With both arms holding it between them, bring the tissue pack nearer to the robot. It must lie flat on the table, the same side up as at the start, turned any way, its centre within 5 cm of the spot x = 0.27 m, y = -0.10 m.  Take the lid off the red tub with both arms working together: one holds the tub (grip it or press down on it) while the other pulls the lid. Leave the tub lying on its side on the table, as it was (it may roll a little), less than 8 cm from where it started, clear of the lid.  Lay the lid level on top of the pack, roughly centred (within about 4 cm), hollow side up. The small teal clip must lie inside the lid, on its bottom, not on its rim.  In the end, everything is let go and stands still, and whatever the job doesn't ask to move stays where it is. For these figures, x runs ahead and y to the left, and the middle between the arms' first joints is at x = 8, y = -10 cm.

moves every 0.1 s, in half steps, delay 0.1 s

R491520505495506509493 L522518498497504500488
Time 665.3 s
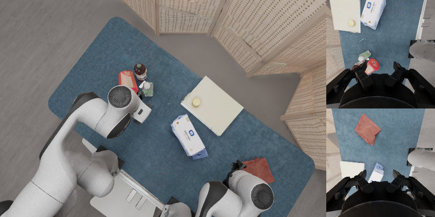C583 R570749211498600502439500421085e502663115 L469748284500600502441502419085e401665188

R483538511490512519493 L542538494494510502488
R480552517483514524489 L557552494493512504480
R482546522485514523493 L557550497493512504488
R478542518485516523489 L553542498493510501479
R480542517488516523493 L553542495493510501488
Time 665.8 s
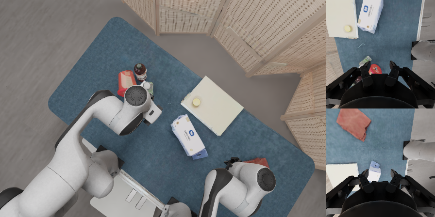C583 R565760214481598493432482429070e511658126 L480758283498600497434496425061e407660197

R480544517486514524489 L554546497494510502479
R481544518486514524493 L556546495494510502488
R480542517485514523489 L556546495493510501487
R483540517487516521494 L553546495491512502495
R481536515487516521489 L553546495491512502495
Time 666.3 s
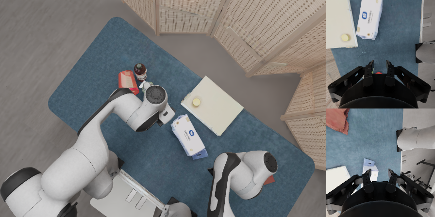C583 R560771217460590485429459442052e522656142 L493770281496600492427491432038e418657210

R483536514486514524493 L556544495491512502500
R484538516487512521490 L555546494491512502500
R486540517490512519495 L553546495493512504500
R481540518491510515493 L556546495494512502495
R480540517493508514500 L555544494494512502495
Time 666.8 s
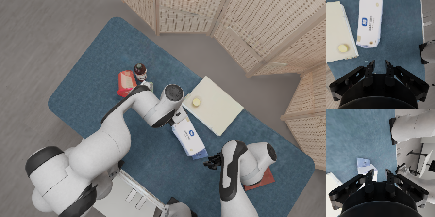C583 R555781220442579482432441456037e533658157 L506781279492599485420485442034e431658223

R489526512495504507500 L532526497496506501500
R492524512497504505500 L526522500496504501500
R489520512497504505500 L526522500496506501500
R486528511496504508500 L533530496494508502500
R492522509497502505500 L526524497496504501500
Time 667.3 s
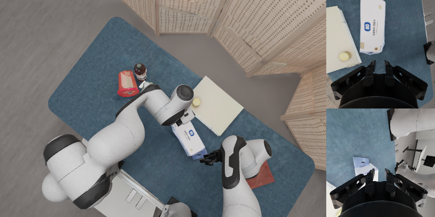C583 R552789223436574481435434462034e537660164 L515789278489598482416482448030e440661231

R496514508498504504491 L516512500497502500500
R495512507498504504491 L512508498497502500500
R494514505498502504495 L514514499498504501500
R495514507497502503500 L516514497
R496510508 L513512500498502501500
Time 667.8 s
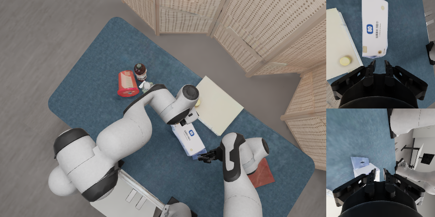C583 R550793224433571481437431465025e540663169 L519793278488597480415480451030e445663235

R495512507498502504500 L510510500
R494514505 L511512501497502500500
R498510504 L510508500
L507504499
hold
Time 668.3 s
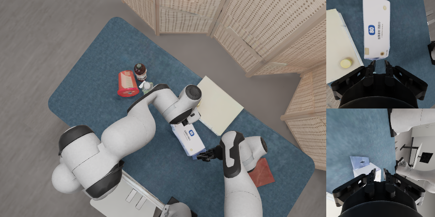C583 R549795225431570481437430467026e542664172 L521795278488597480414480453030e448665237

hold
hold
R498522501 L500522497
R498544501 L500544497
R500562503 L502560496
R501562504 L502560499
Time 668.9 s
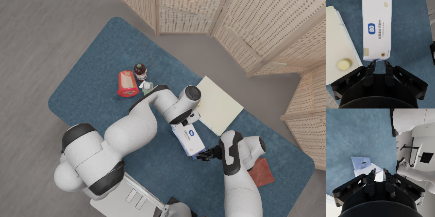C583 R549800225431570481437429467026e543666174 L521800277488597479414479453030e450666239

R502550509 L502548499
R501548507 L500546500
R496532514 L505530491
R489518522 L510516481
R488502526 L513500479
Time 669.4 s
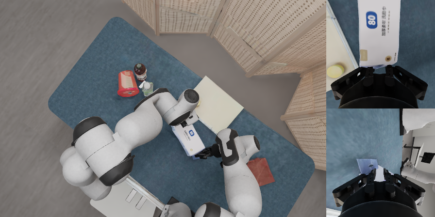C583 R549812227431570481438429467026e548671182 L522811276488597479414479453030e455670243

R486500527 L515498474
R488500526 L514500476
R488500526 L514500476
R488498526 L514498476
R488498526 L514498476
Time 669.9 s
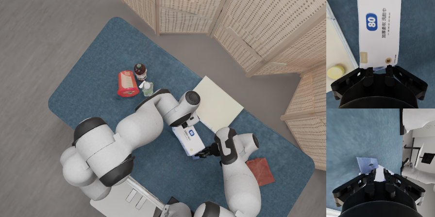C583 R548812228432570480437429467026e548671182 L522811275488597480414480453030e455670243

R488488526 L514488476
R488478526 L514478476
R486462524 L512462474
R485450523 L512454474
R487464521 L511470473
R487484521 L513490471
R488500520 L513506471
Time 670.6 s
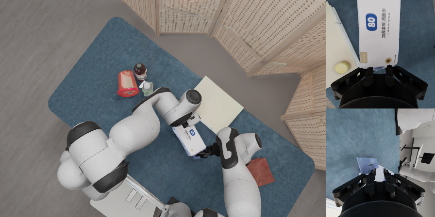C583 R548805228432570480437430467026e545668178 L522804276487597481414480453030e452667240

R488498523 L515504474
R489494525 L517500476
R488494523 L517498476
R488494523 L515498474
R488494523 L515498474
R488494523 L515498474
R488494523 L515498474
R488494523 L515498474
R488494523 L515498474
R488494523 L515498474
R465494505 L494498458
R443494487 L474498441
R427494475504504502500 L460498429497502500500
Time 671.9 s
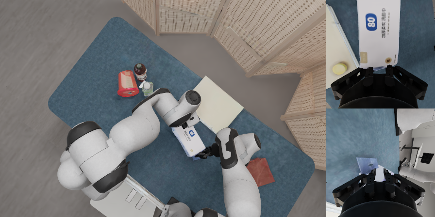C583 R546805226431570479438429467026e545668178 L520805274487597481414479453030e451667239

R430494478503506500500 L462496432
R437494480504506502500 L467498434
R437494480504504502500 L465498433497500497500
R434494479504504502500 L462498432
R434492479503506500500 L462498432497502497500
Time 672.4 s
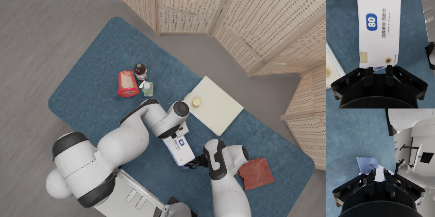C583 R532806214431569480437429468026e538662170 L507805262486597481414479454030e443662231

R434494479503506500500 L464498434
R434492479504506499500 L464498434499502498500
R435492481506504501500 L464496434
R436492483504504502500 L464496434499502498500
R443502487504504502500 L469508440
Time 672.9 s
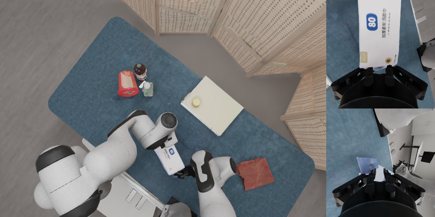C583 R518806202431570482436429470026e531659162 L494804251486597481413479456030e434658222

R451510494504506502500 L475516445
R469524510504504502500 L494532461
R484532521 L507540471
R496522529 L514528483
R493504526 L513512484
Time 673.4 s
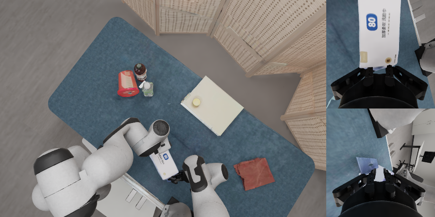C583 R511812197431570482436429470026e530659163 L487811246487597481412480457030e433658220

R498492517 L510494490
R502492509 L503496497
R504488499 L498492507
R508484488 L493488516
R509464485 L493464516
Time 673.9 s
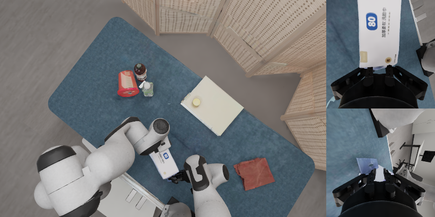C583 R512811197430570484436429470026e529659162 L487811247487597481412480457030e433658221

R505446488 L493444511
R502426496 L497424503
R500420497 L496418501
R502450496 L496452501
R502484496 L496484501
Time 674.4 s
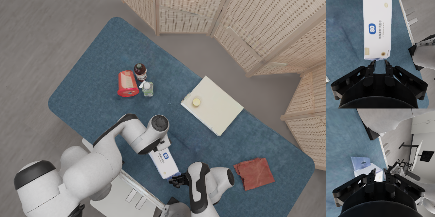C583 R512796195430570485436429469026e521656145 L487796249487597481412480457030e422657212

R501508494 L496510498
R503506500 L498506501
R501498504
hold
hold
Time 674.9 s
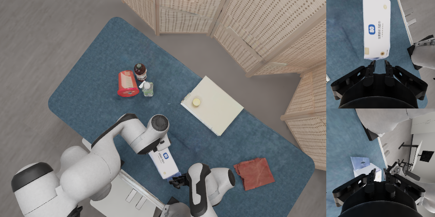C583 R513796195430570484436429470026e520656142 L487795249487597480412479457030e420657211

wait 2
R491482520503494497500 L492494519497494497493
R479462541507488496500 L487490537496486493493
R477456545507488496500 L483488540497484490500
R476460540506488495500 L486490530497486490500
R481464539507486496500 L489492525496488493500
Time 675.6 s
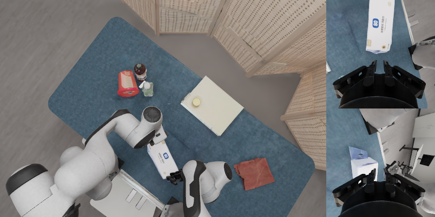C583 R509789202433572483437432462026e517656138 L484793255493597478416483449023e418657210

R474452550509484495500 L488490536496486493500
R482464535505490496500 L490494526498490494500
R484468531505490496500 L493492524498490494495
R481466537506486498500 L490492526496488493495
R475452554507484496500 L485488538498486491500
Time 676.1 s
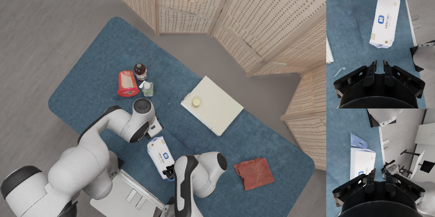C583 R504780212437575480440437450026e515656136 L481791262501597476421486440019e416657210

R484468534505490496500 L489492525498490494500
R487478531505490496500 L492490528496488493500
R482474541506486498500 L489488540497482490500
R480474542505488496500 L486490540498486491500
R482478544503488497500 L485492536498486491494
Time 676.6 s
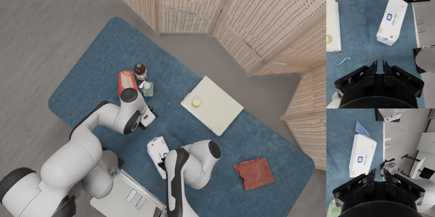C583 R498771223442578478445442440026e515656138 L477788272512596475429490430018e414657211

R484484544507486496500 L491490539497482490494
R473476564509484495500 L479486559496478485493
R469480567508484494500 L476486559494478487500
R473490564506486495500 L484490552495478488495
R475494567506486495500 L485490554495478488500
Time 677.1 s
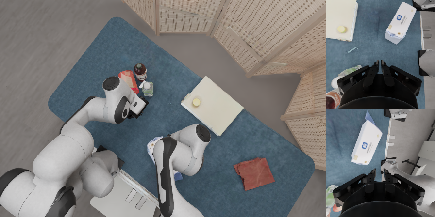C583 R492765236448582476451448429026e517656146 L472785284526594475442494419008e414657213

R474498568509482495500 L482494554494476487500
R474500568511480494500 L481494555496476485500
R472506567511480494500 L482496554497478487494
R472508567511480494500 L482496551497478487494
R474510568509480495500 L482498554495480488500
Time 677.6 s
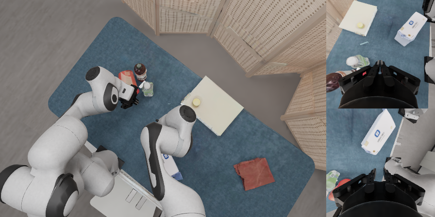C583 R485765253456586476462457418026e519658161 L467783297541589480461497408002e415657218

R475512567509482495500 L481500552497482490500
R476514569509482495500 L484502552497484490500
R474516568511482494500 L484504550497482490500
R472520567509482495500 L481506549497482490499
R475522567509484495500 L481506549498484491499
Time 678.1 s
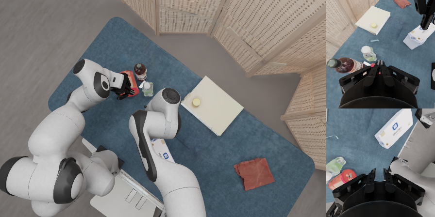C583 R478768270464590477475466409026e520663176 L462783310552584485477497403001e417658226

R477522566507484496500 L485508548497484490499
R475522567509484495500 L485510548497484490499
R474522566509484495500 L484512547498484491499
R475524567509484495500 L483512545498484491499
R477522566507484496500 L485512541498484491499
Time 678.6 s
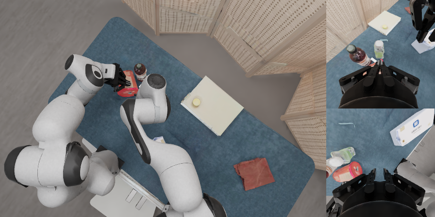C583 R471774286470593479487475404026e520672191 L458784321560579492492496400001e421659235

R478522567506484495500 L485512541497484490499
R477522566506484495500 L485512541498484491499
R472522567509484495500 L486512543498486491499
R475522567509484495500 L487512537499486493499
R477522563509486495500 L490510535499488493499
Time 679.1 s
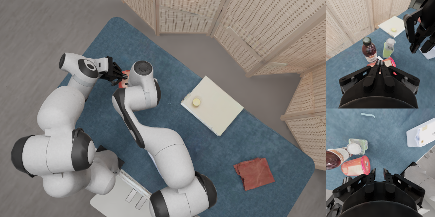C583 R464780303477596483500482402026e516684204 L454787331567575499506493400001e424662243

R488512541503492497500 L494506521499492496499
R490510535503492497500 L496506517499496496499
R492508535503490497500 L496506514500494497499
R485512538506490498500 L494506515500494497499
R489514527503494497500 L496506511
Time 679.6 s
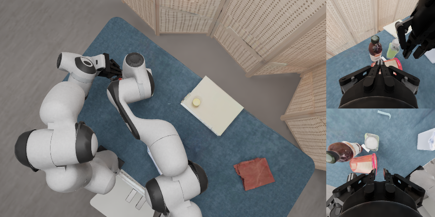C583 R460784313481597486509487401026e512695211 L452788336569572503513492401001e425663247

R495506522503496497500 L497506513499498498499
R497502521502496499500 L498506510
R497506518 L496504508499496498499
R497508515502496499500 L498502507
R497504515 L498504507
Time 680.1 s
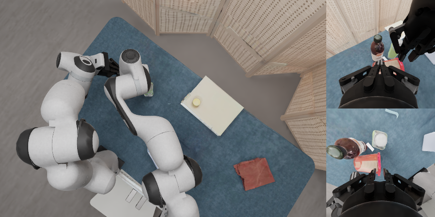C583 R458786318482598487512489401026e509702215 L451788338570571504515491401001e425664249

R494502515502496499500 L498504507
R497504515502496499500 L499506508500498497499
R500504510 L499504506
R501502504 L500504503
hold
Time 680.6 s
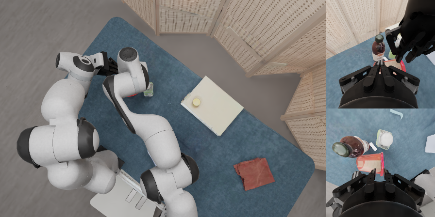C583 R457787321484598488515490402026e507707217 L451789339571570505516491402001e425665250

hold
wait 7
R497512500 L498520501501498502499
R494520499500498500500 L498536501
R494520499 L500534500
R494514502 L500524500499498498499
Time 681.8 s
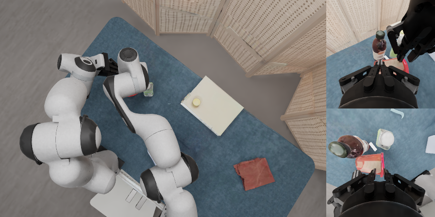C583 R457789321484598487516490402026e507708217 L451794339570571506517491402001e427666253

R496510501501498502500 L497516505
R497514500 L497522500
R497512500 L500516500
R497506500 L501508502
R497504500 L498508501
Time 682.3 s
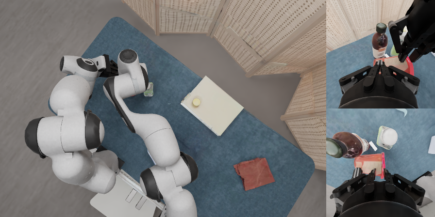C583 R456792321484598487517490402026e507709217 L450798339571571506517491402001e428668257

R497508500 L497516500
R497510500 L499516498
R498506501 L496518498
R500502500500500500475 L495516497
R500500500500500500475 L495514497
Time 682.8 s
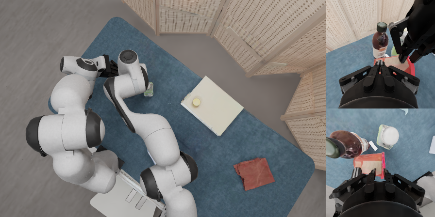C583 R456794321483598487517490402023e507709218 L451799339572569506517491402001e428669258

R500500500500500500479 L495514497
R498502504503500500488 L495514497
R498502504503500500488 L496514495
R498502504503500500488 L496514495
L495514494
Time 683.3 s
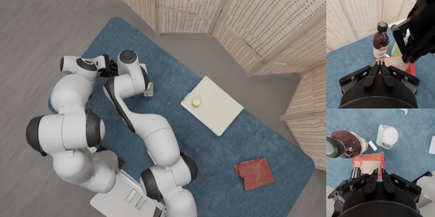C583 R456794320484598487517490402012e507709217 L451799340572569507518491402001e428669258

L495514494
L495514494
L495514494
L495514494
L495514494
L495514494
L495514494
L495514494
L496514493
L495514494
R500502500 L495514494
R500504497 L496514493
R503502485510500502490 L495514494
R505502475515500503490 L495514494
R508500462518500503490 L496514495
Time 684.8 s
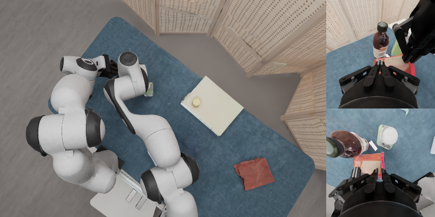C583 R456794320483598491517494402012e508705216 L451799340572569507518491402001e428669258

R507500461513500503490 L496514495
R506502469507500502490 L496514495
R504500473507500502490 L496514495
R504500476507500502490 L496514495
R502498477 L496514495
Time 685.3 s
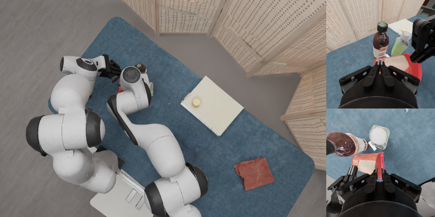C583 R457793314481598503517507402012e512691209 L451799340572569507518491402001e428669258

R503498482500500500490 L496514495
R501498489500500500490 L496514495
R501498489500502500515 L495514494
R503498487500502500515 L496514495
R503504487498500501515 L496514495
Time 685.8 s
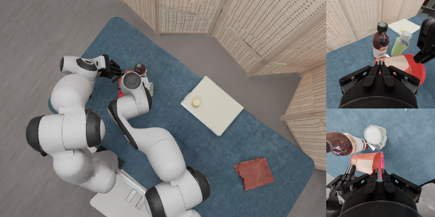C583 R457793312481598505517509402017e513687206 L451799340572569507518491402001e428669258

R502510490498500501506 L496514495
R501510494498500501473 L496514495
R499504498500500500473 L496514495
R500504497500500500477 L496514495
R502506496499500498487 L496514495
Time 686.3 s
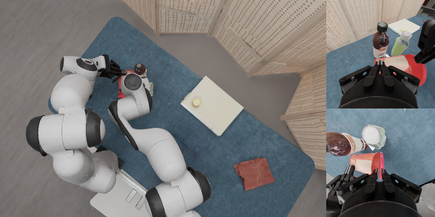C583 R457793311480598506517509402012e513687206 L451799340572569507518491402001e428669258

R502506496499500498488 L496514495
R502506496499500498488 L496514495
R502506496 L496514495
R502506496 L496514495
R502506496 L496514495
R502506496 L496514495
R502506496 L496514495
R502506496 L496514495
R502506496 L496514495
R502506496 L496514495
R502506496 L496514495
R501502492497500500490 L496514495
R503498487494500499490 L496514495
R505496478487500497490 L496514495
R506494469482500497490 L496514495
R504484473482500497490 L496514495
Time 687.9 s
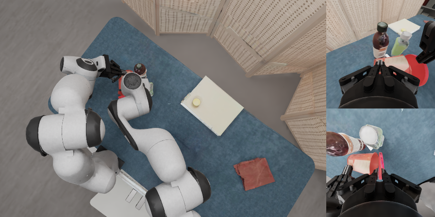C583 R458793308481598501517504402012e513687206 L451800340572569507518491402001e428669258

R502472483485502497490 L496514495
R500452490489502499490 L496514495
R499438493492500499490 L496514495
R501456494 L496514495
R501482494 L496514495
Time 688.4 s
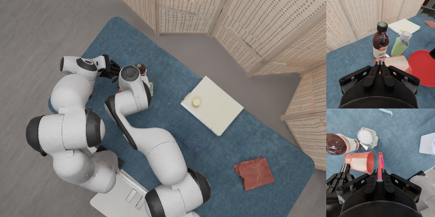C583 R458784305483598492517495402012e513686205 L451800340572569507518491402001e428669258

R500504497 L496514495
L495514497
R500494497 L495514497
R500494497 L495514497
R500498497 L496514495
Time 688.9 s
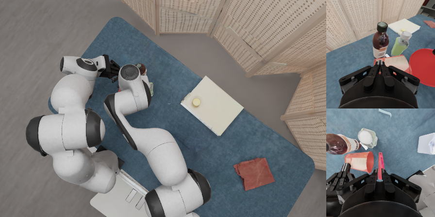C583 R459784305483598491517494402012e513685204 L451800340572569507518491402001e428669258

L496514495
L496514495
L496514495
L495514497
L495514497
L495514497
R514496476509492508490 L493484498
R527494451517486517490 L492454499
R537494438519486520490 L494428502496492508514
R531496446517488517490 L497418503495484509505
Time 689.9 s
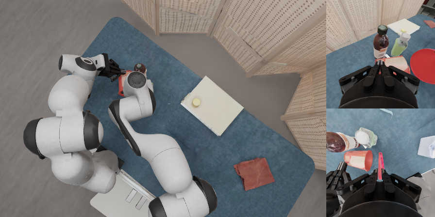C583 R462783299476597496524502403012e516679198 L450794340570571507519491402002e427667254

R515498462516488516490 L500432500493482514505
R518498459516488513490 L508436494492482512507
R524496454517488514490 L514434491490480513508
R521494457514490514490 L518436488492480512500
R526494450517488517490 L532454476495482512500
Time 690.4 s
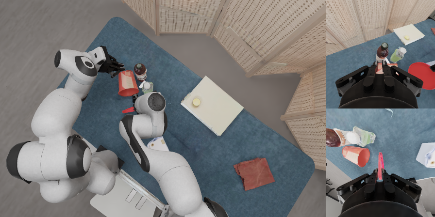C583 R468782288464593506533519408012e522668185 L452776341561578514536488408014e421660237

R529492445519484520490 L543472464493482511500
R539494437523484522490 L552486457490476516506
R539496437522484521490 L548488461490470519506
R535496442522484521490 L548492461489468522506
R535496442521482522490 L552496457490470519500
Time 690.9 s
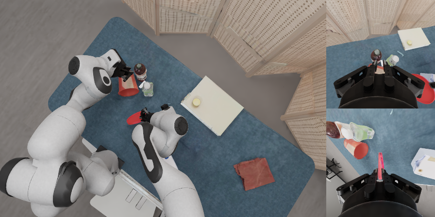C583 R477780274447583515540541418012e522661170 L463770333547586519557487419021e417657223

R541498443521482522490 L554500455490472519500
R541500443521484522490 L550500456491472518500
R542502444523484522490 L550502456491474518500
R542502444525482524490 L551502455491476515500
R546504446523480522490 L551506458491478515506
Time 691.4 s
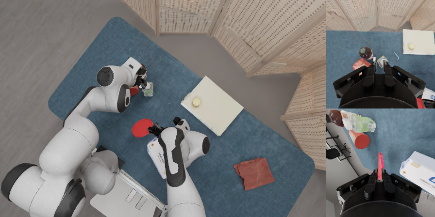C583 R487781259429568520542564435012e519658161 L478770322529594520577490437022e420657216

R546506446522480523490 L551506458491478515506
R546508449522482523490 L552508460493476516506
R546510446522482523490 L555510463493474516500
R550512448522482521490 L553514464491472518500
R549510449521480522490 L553516467490470519500
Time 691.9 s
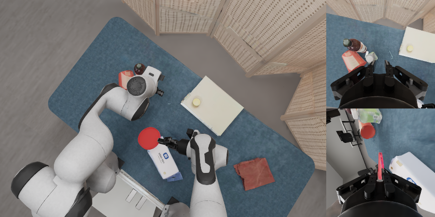C583 R499782245414547519536583458012e528659163 L493773311513598517590496456030e426657216

R549512452519480520490 L551518471488468520505
R551512452521480522490 L552522472489468522505
R552512450521482522490 L551528476493476516500
R550512448521482522490 L550532479496484511500
R552514450521480519490 L544544487496488508500
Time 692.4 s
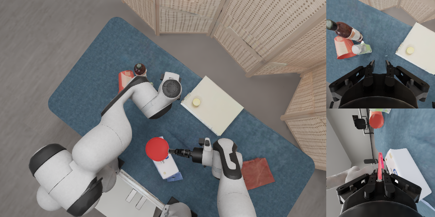C583 R511785232404527511524595480012e545665169 L507779302495599509597507479036e434659227

R550514451519480520490 L539554494496488508500
R544522459517484517490 L532562507496488508500
R536534465513486515490 L521564516496488508500
R519524482506492508490 L507536515499492506500
R506524495 L506530516501494504500
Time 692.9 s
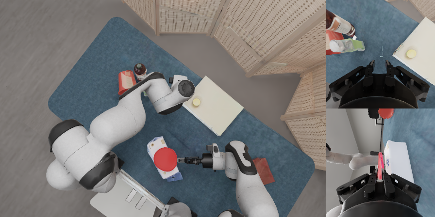C583 R522790221401510501510599498012e563675174 L515794302488599503599512489036e442665243

R500528500 L505526512501494504500
R499536498 L506538513499494506500
R500528497 L505530512
R504512499 L502518512500496503500
L504512507
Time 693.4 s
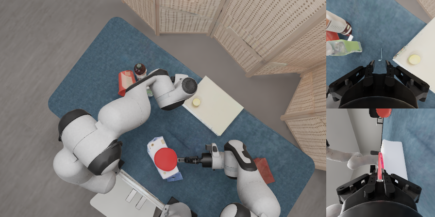C583 R522796221400510501510600498012e567680177 L517801305485599502599515493036e446669251

L504518507500496503500
L502518509
L501512507501498504500
L501510507
L502512506500498503500
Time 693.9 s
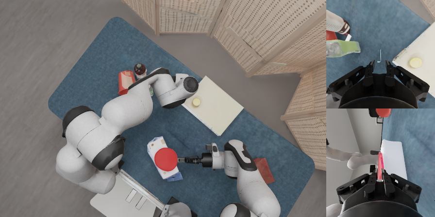C583 R522796221401510501510599498012e567680177 L517805306484599500599516495036e447671254

L501510507
L498506504
hold
hold
hold
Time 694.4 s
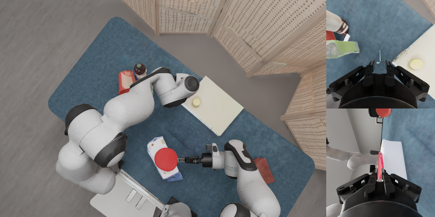C583 R522796221401510501510599498012e567680177 L518807306483599500598517496036e449673255

L497498503
hold
hold
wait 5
R500500500500500500514 L494526502500504500500
R500502500500500500514 L490552503500508500500
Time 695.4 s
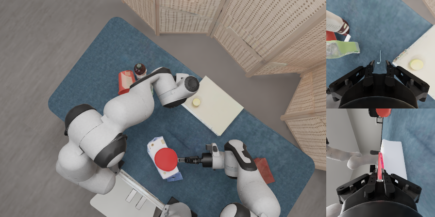C583 R522796221401510501510599498012e567680177 L517807306483598501598517496036e449673256

R503500500500500500523 L490564503500506500500
R506498501500500500514 L494554505
R531492500500500500506 L497536505500502500490
R556486498 L497536503500502500490
R572476500500500500516 L498528501500500500468
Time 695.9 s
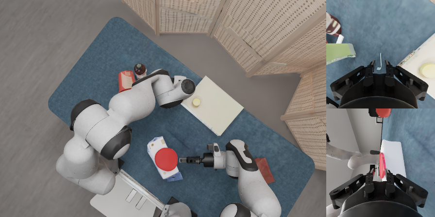C583 R526796221401511500511599498035e568679176 L515819307482598501598518492029e451677260

R568470498500500500516 L501512502500500500475
R558468498500500500530 L504496502500500500478
R558466498500500500520 L501496502500500500488
R558468498501500502533
R557470500501500502527
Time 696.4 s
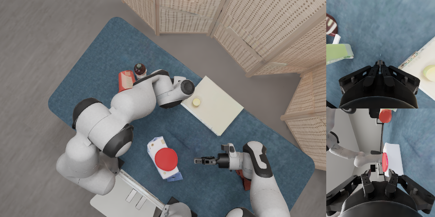C583 R543788220401511501511599498063e569678172 L515822307482598501598518492002e452678261

R531484500500500500517 L502470499
R507498499500500500508 L500440497
R493506501 L499436496
R496504501 L496442485
L497458477
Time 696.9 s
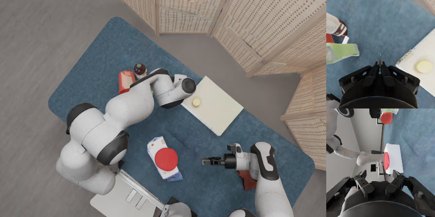C583 R548785220401510500510599498085e570678171 L515811307482598502598518492002e449673256

L495454478
L496454483
L497478490
L498486491
L498484491
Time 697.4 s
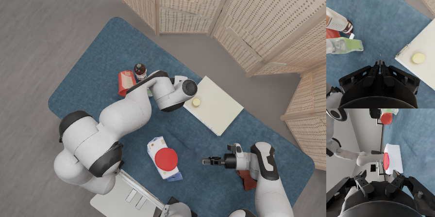C583 R548785220401510501510599499085e570678171 L514802303482598501598518492002e446668249

L500478490
L497480490
L498488491
L498488491
L499486493
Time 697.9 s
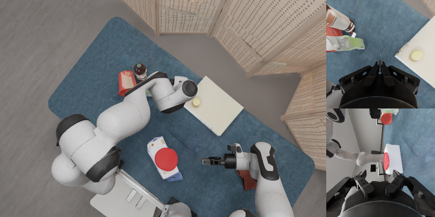C583 R548785220401510501510599499085e570679171 L514799301483598501598517492002e445667246

L498486494
L497492497
L497498497
hold
hold
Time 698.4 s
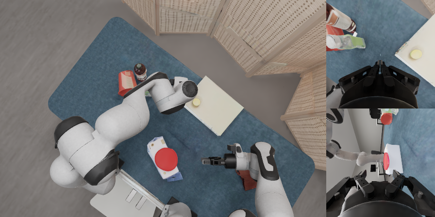C583 R548785220401510501510599499085e570679171 L514797300482598501598518492002e444666244

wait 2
L498492473
L495486444
L493480425
L494480427
L495484434
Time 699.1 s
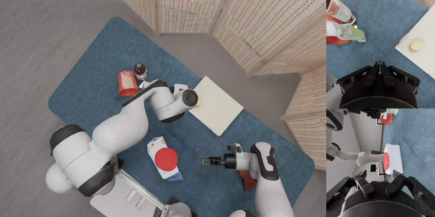C583 R548785220401510501510599499085e570679171 L513794289482598501598518492002e442663237

L494486433
L492482431
L492482431
L494482433
L495484431
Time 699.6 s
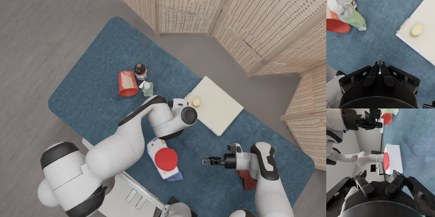C583 R548785220401510501510599499085e570679171 L512789271483598501598517492002e437659223

L494482430
L492482431
L492484431
L492486431
L494488430
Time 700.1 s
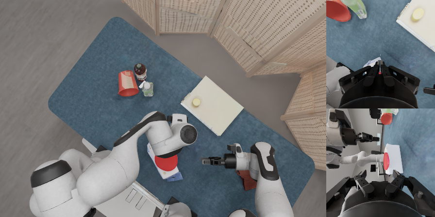C583 R548785220401510501510599499085e570679171 L510785254483598501598517492002e430658211

L494486430
L494488430
L493490428
L491498430
L491504430
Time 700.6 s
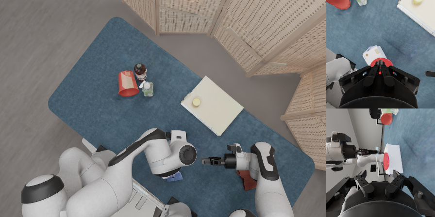C583 R548785220401510501510599499085e570679171 L508783236483598501598518492002e423658201

L491518435
L492526437
L495544460
L499556480
L503552497
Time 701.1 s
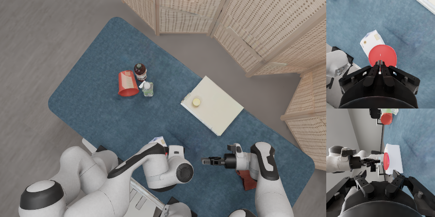C583 R548785220401510501510599499085e570679171 L506789221482598502598518492002e421659198

L505536503
L506512501502500499514
L503502497500500500508
L502500499500500500521
L500500500500500500512
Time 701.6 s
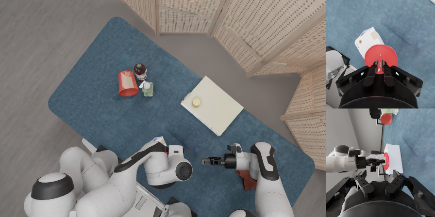C583 R548785220401510501510599499085e570679171 L506796222483598501598517492014e426658202

L503496500500500500516
L503492500500500500507
L507462499500500500507
L507436499
L502422499500500500520
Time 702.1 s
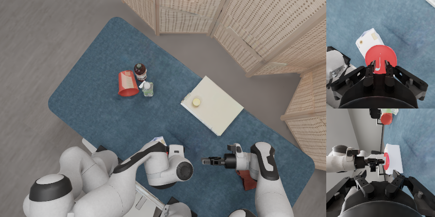C583 R548785220401510501510599499085e570679171 L507792222483599501598517492031e424659200

L492430499500500500518
L487438503498500501533
L488436505498500501524
L490434503498502501531
L490440503500502500522
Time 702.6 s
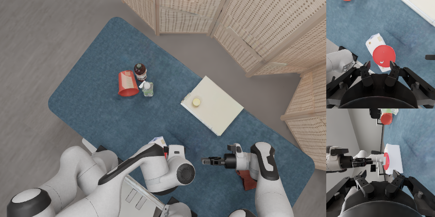C583 R548785220401510501510599499085e570679171 L505774223483598501598518492067e412661192

L493466501500500500513
L499490498
L500504497
hold
hold
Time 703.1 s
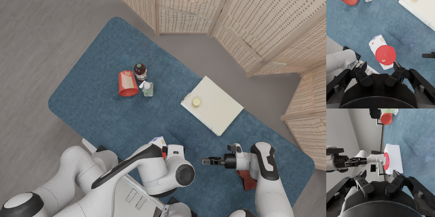C583 R548785220401510501510599499085e570679171 L504768223482598502598518492085e407663189

hold
hold
hold
hold
hold
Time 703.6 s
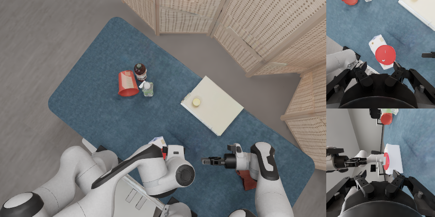C583 R548785220401510501510599499085e570679171 L504768223483598502598518492085e407663189

hold
hold
hold
hold
hold
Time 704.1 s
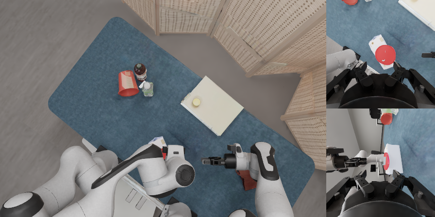C583 R548785220401510501510599499085e570679171 L504768223483598502598517492085e407663189

hold
hold
hold
hold
hold
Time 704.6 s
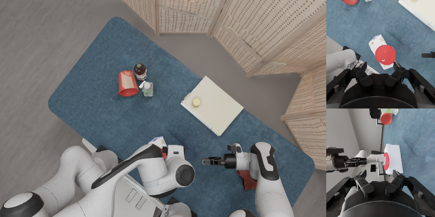C583 R548785220401510501510599499085e570679171 L504768223483598502598517492085e407663189

done
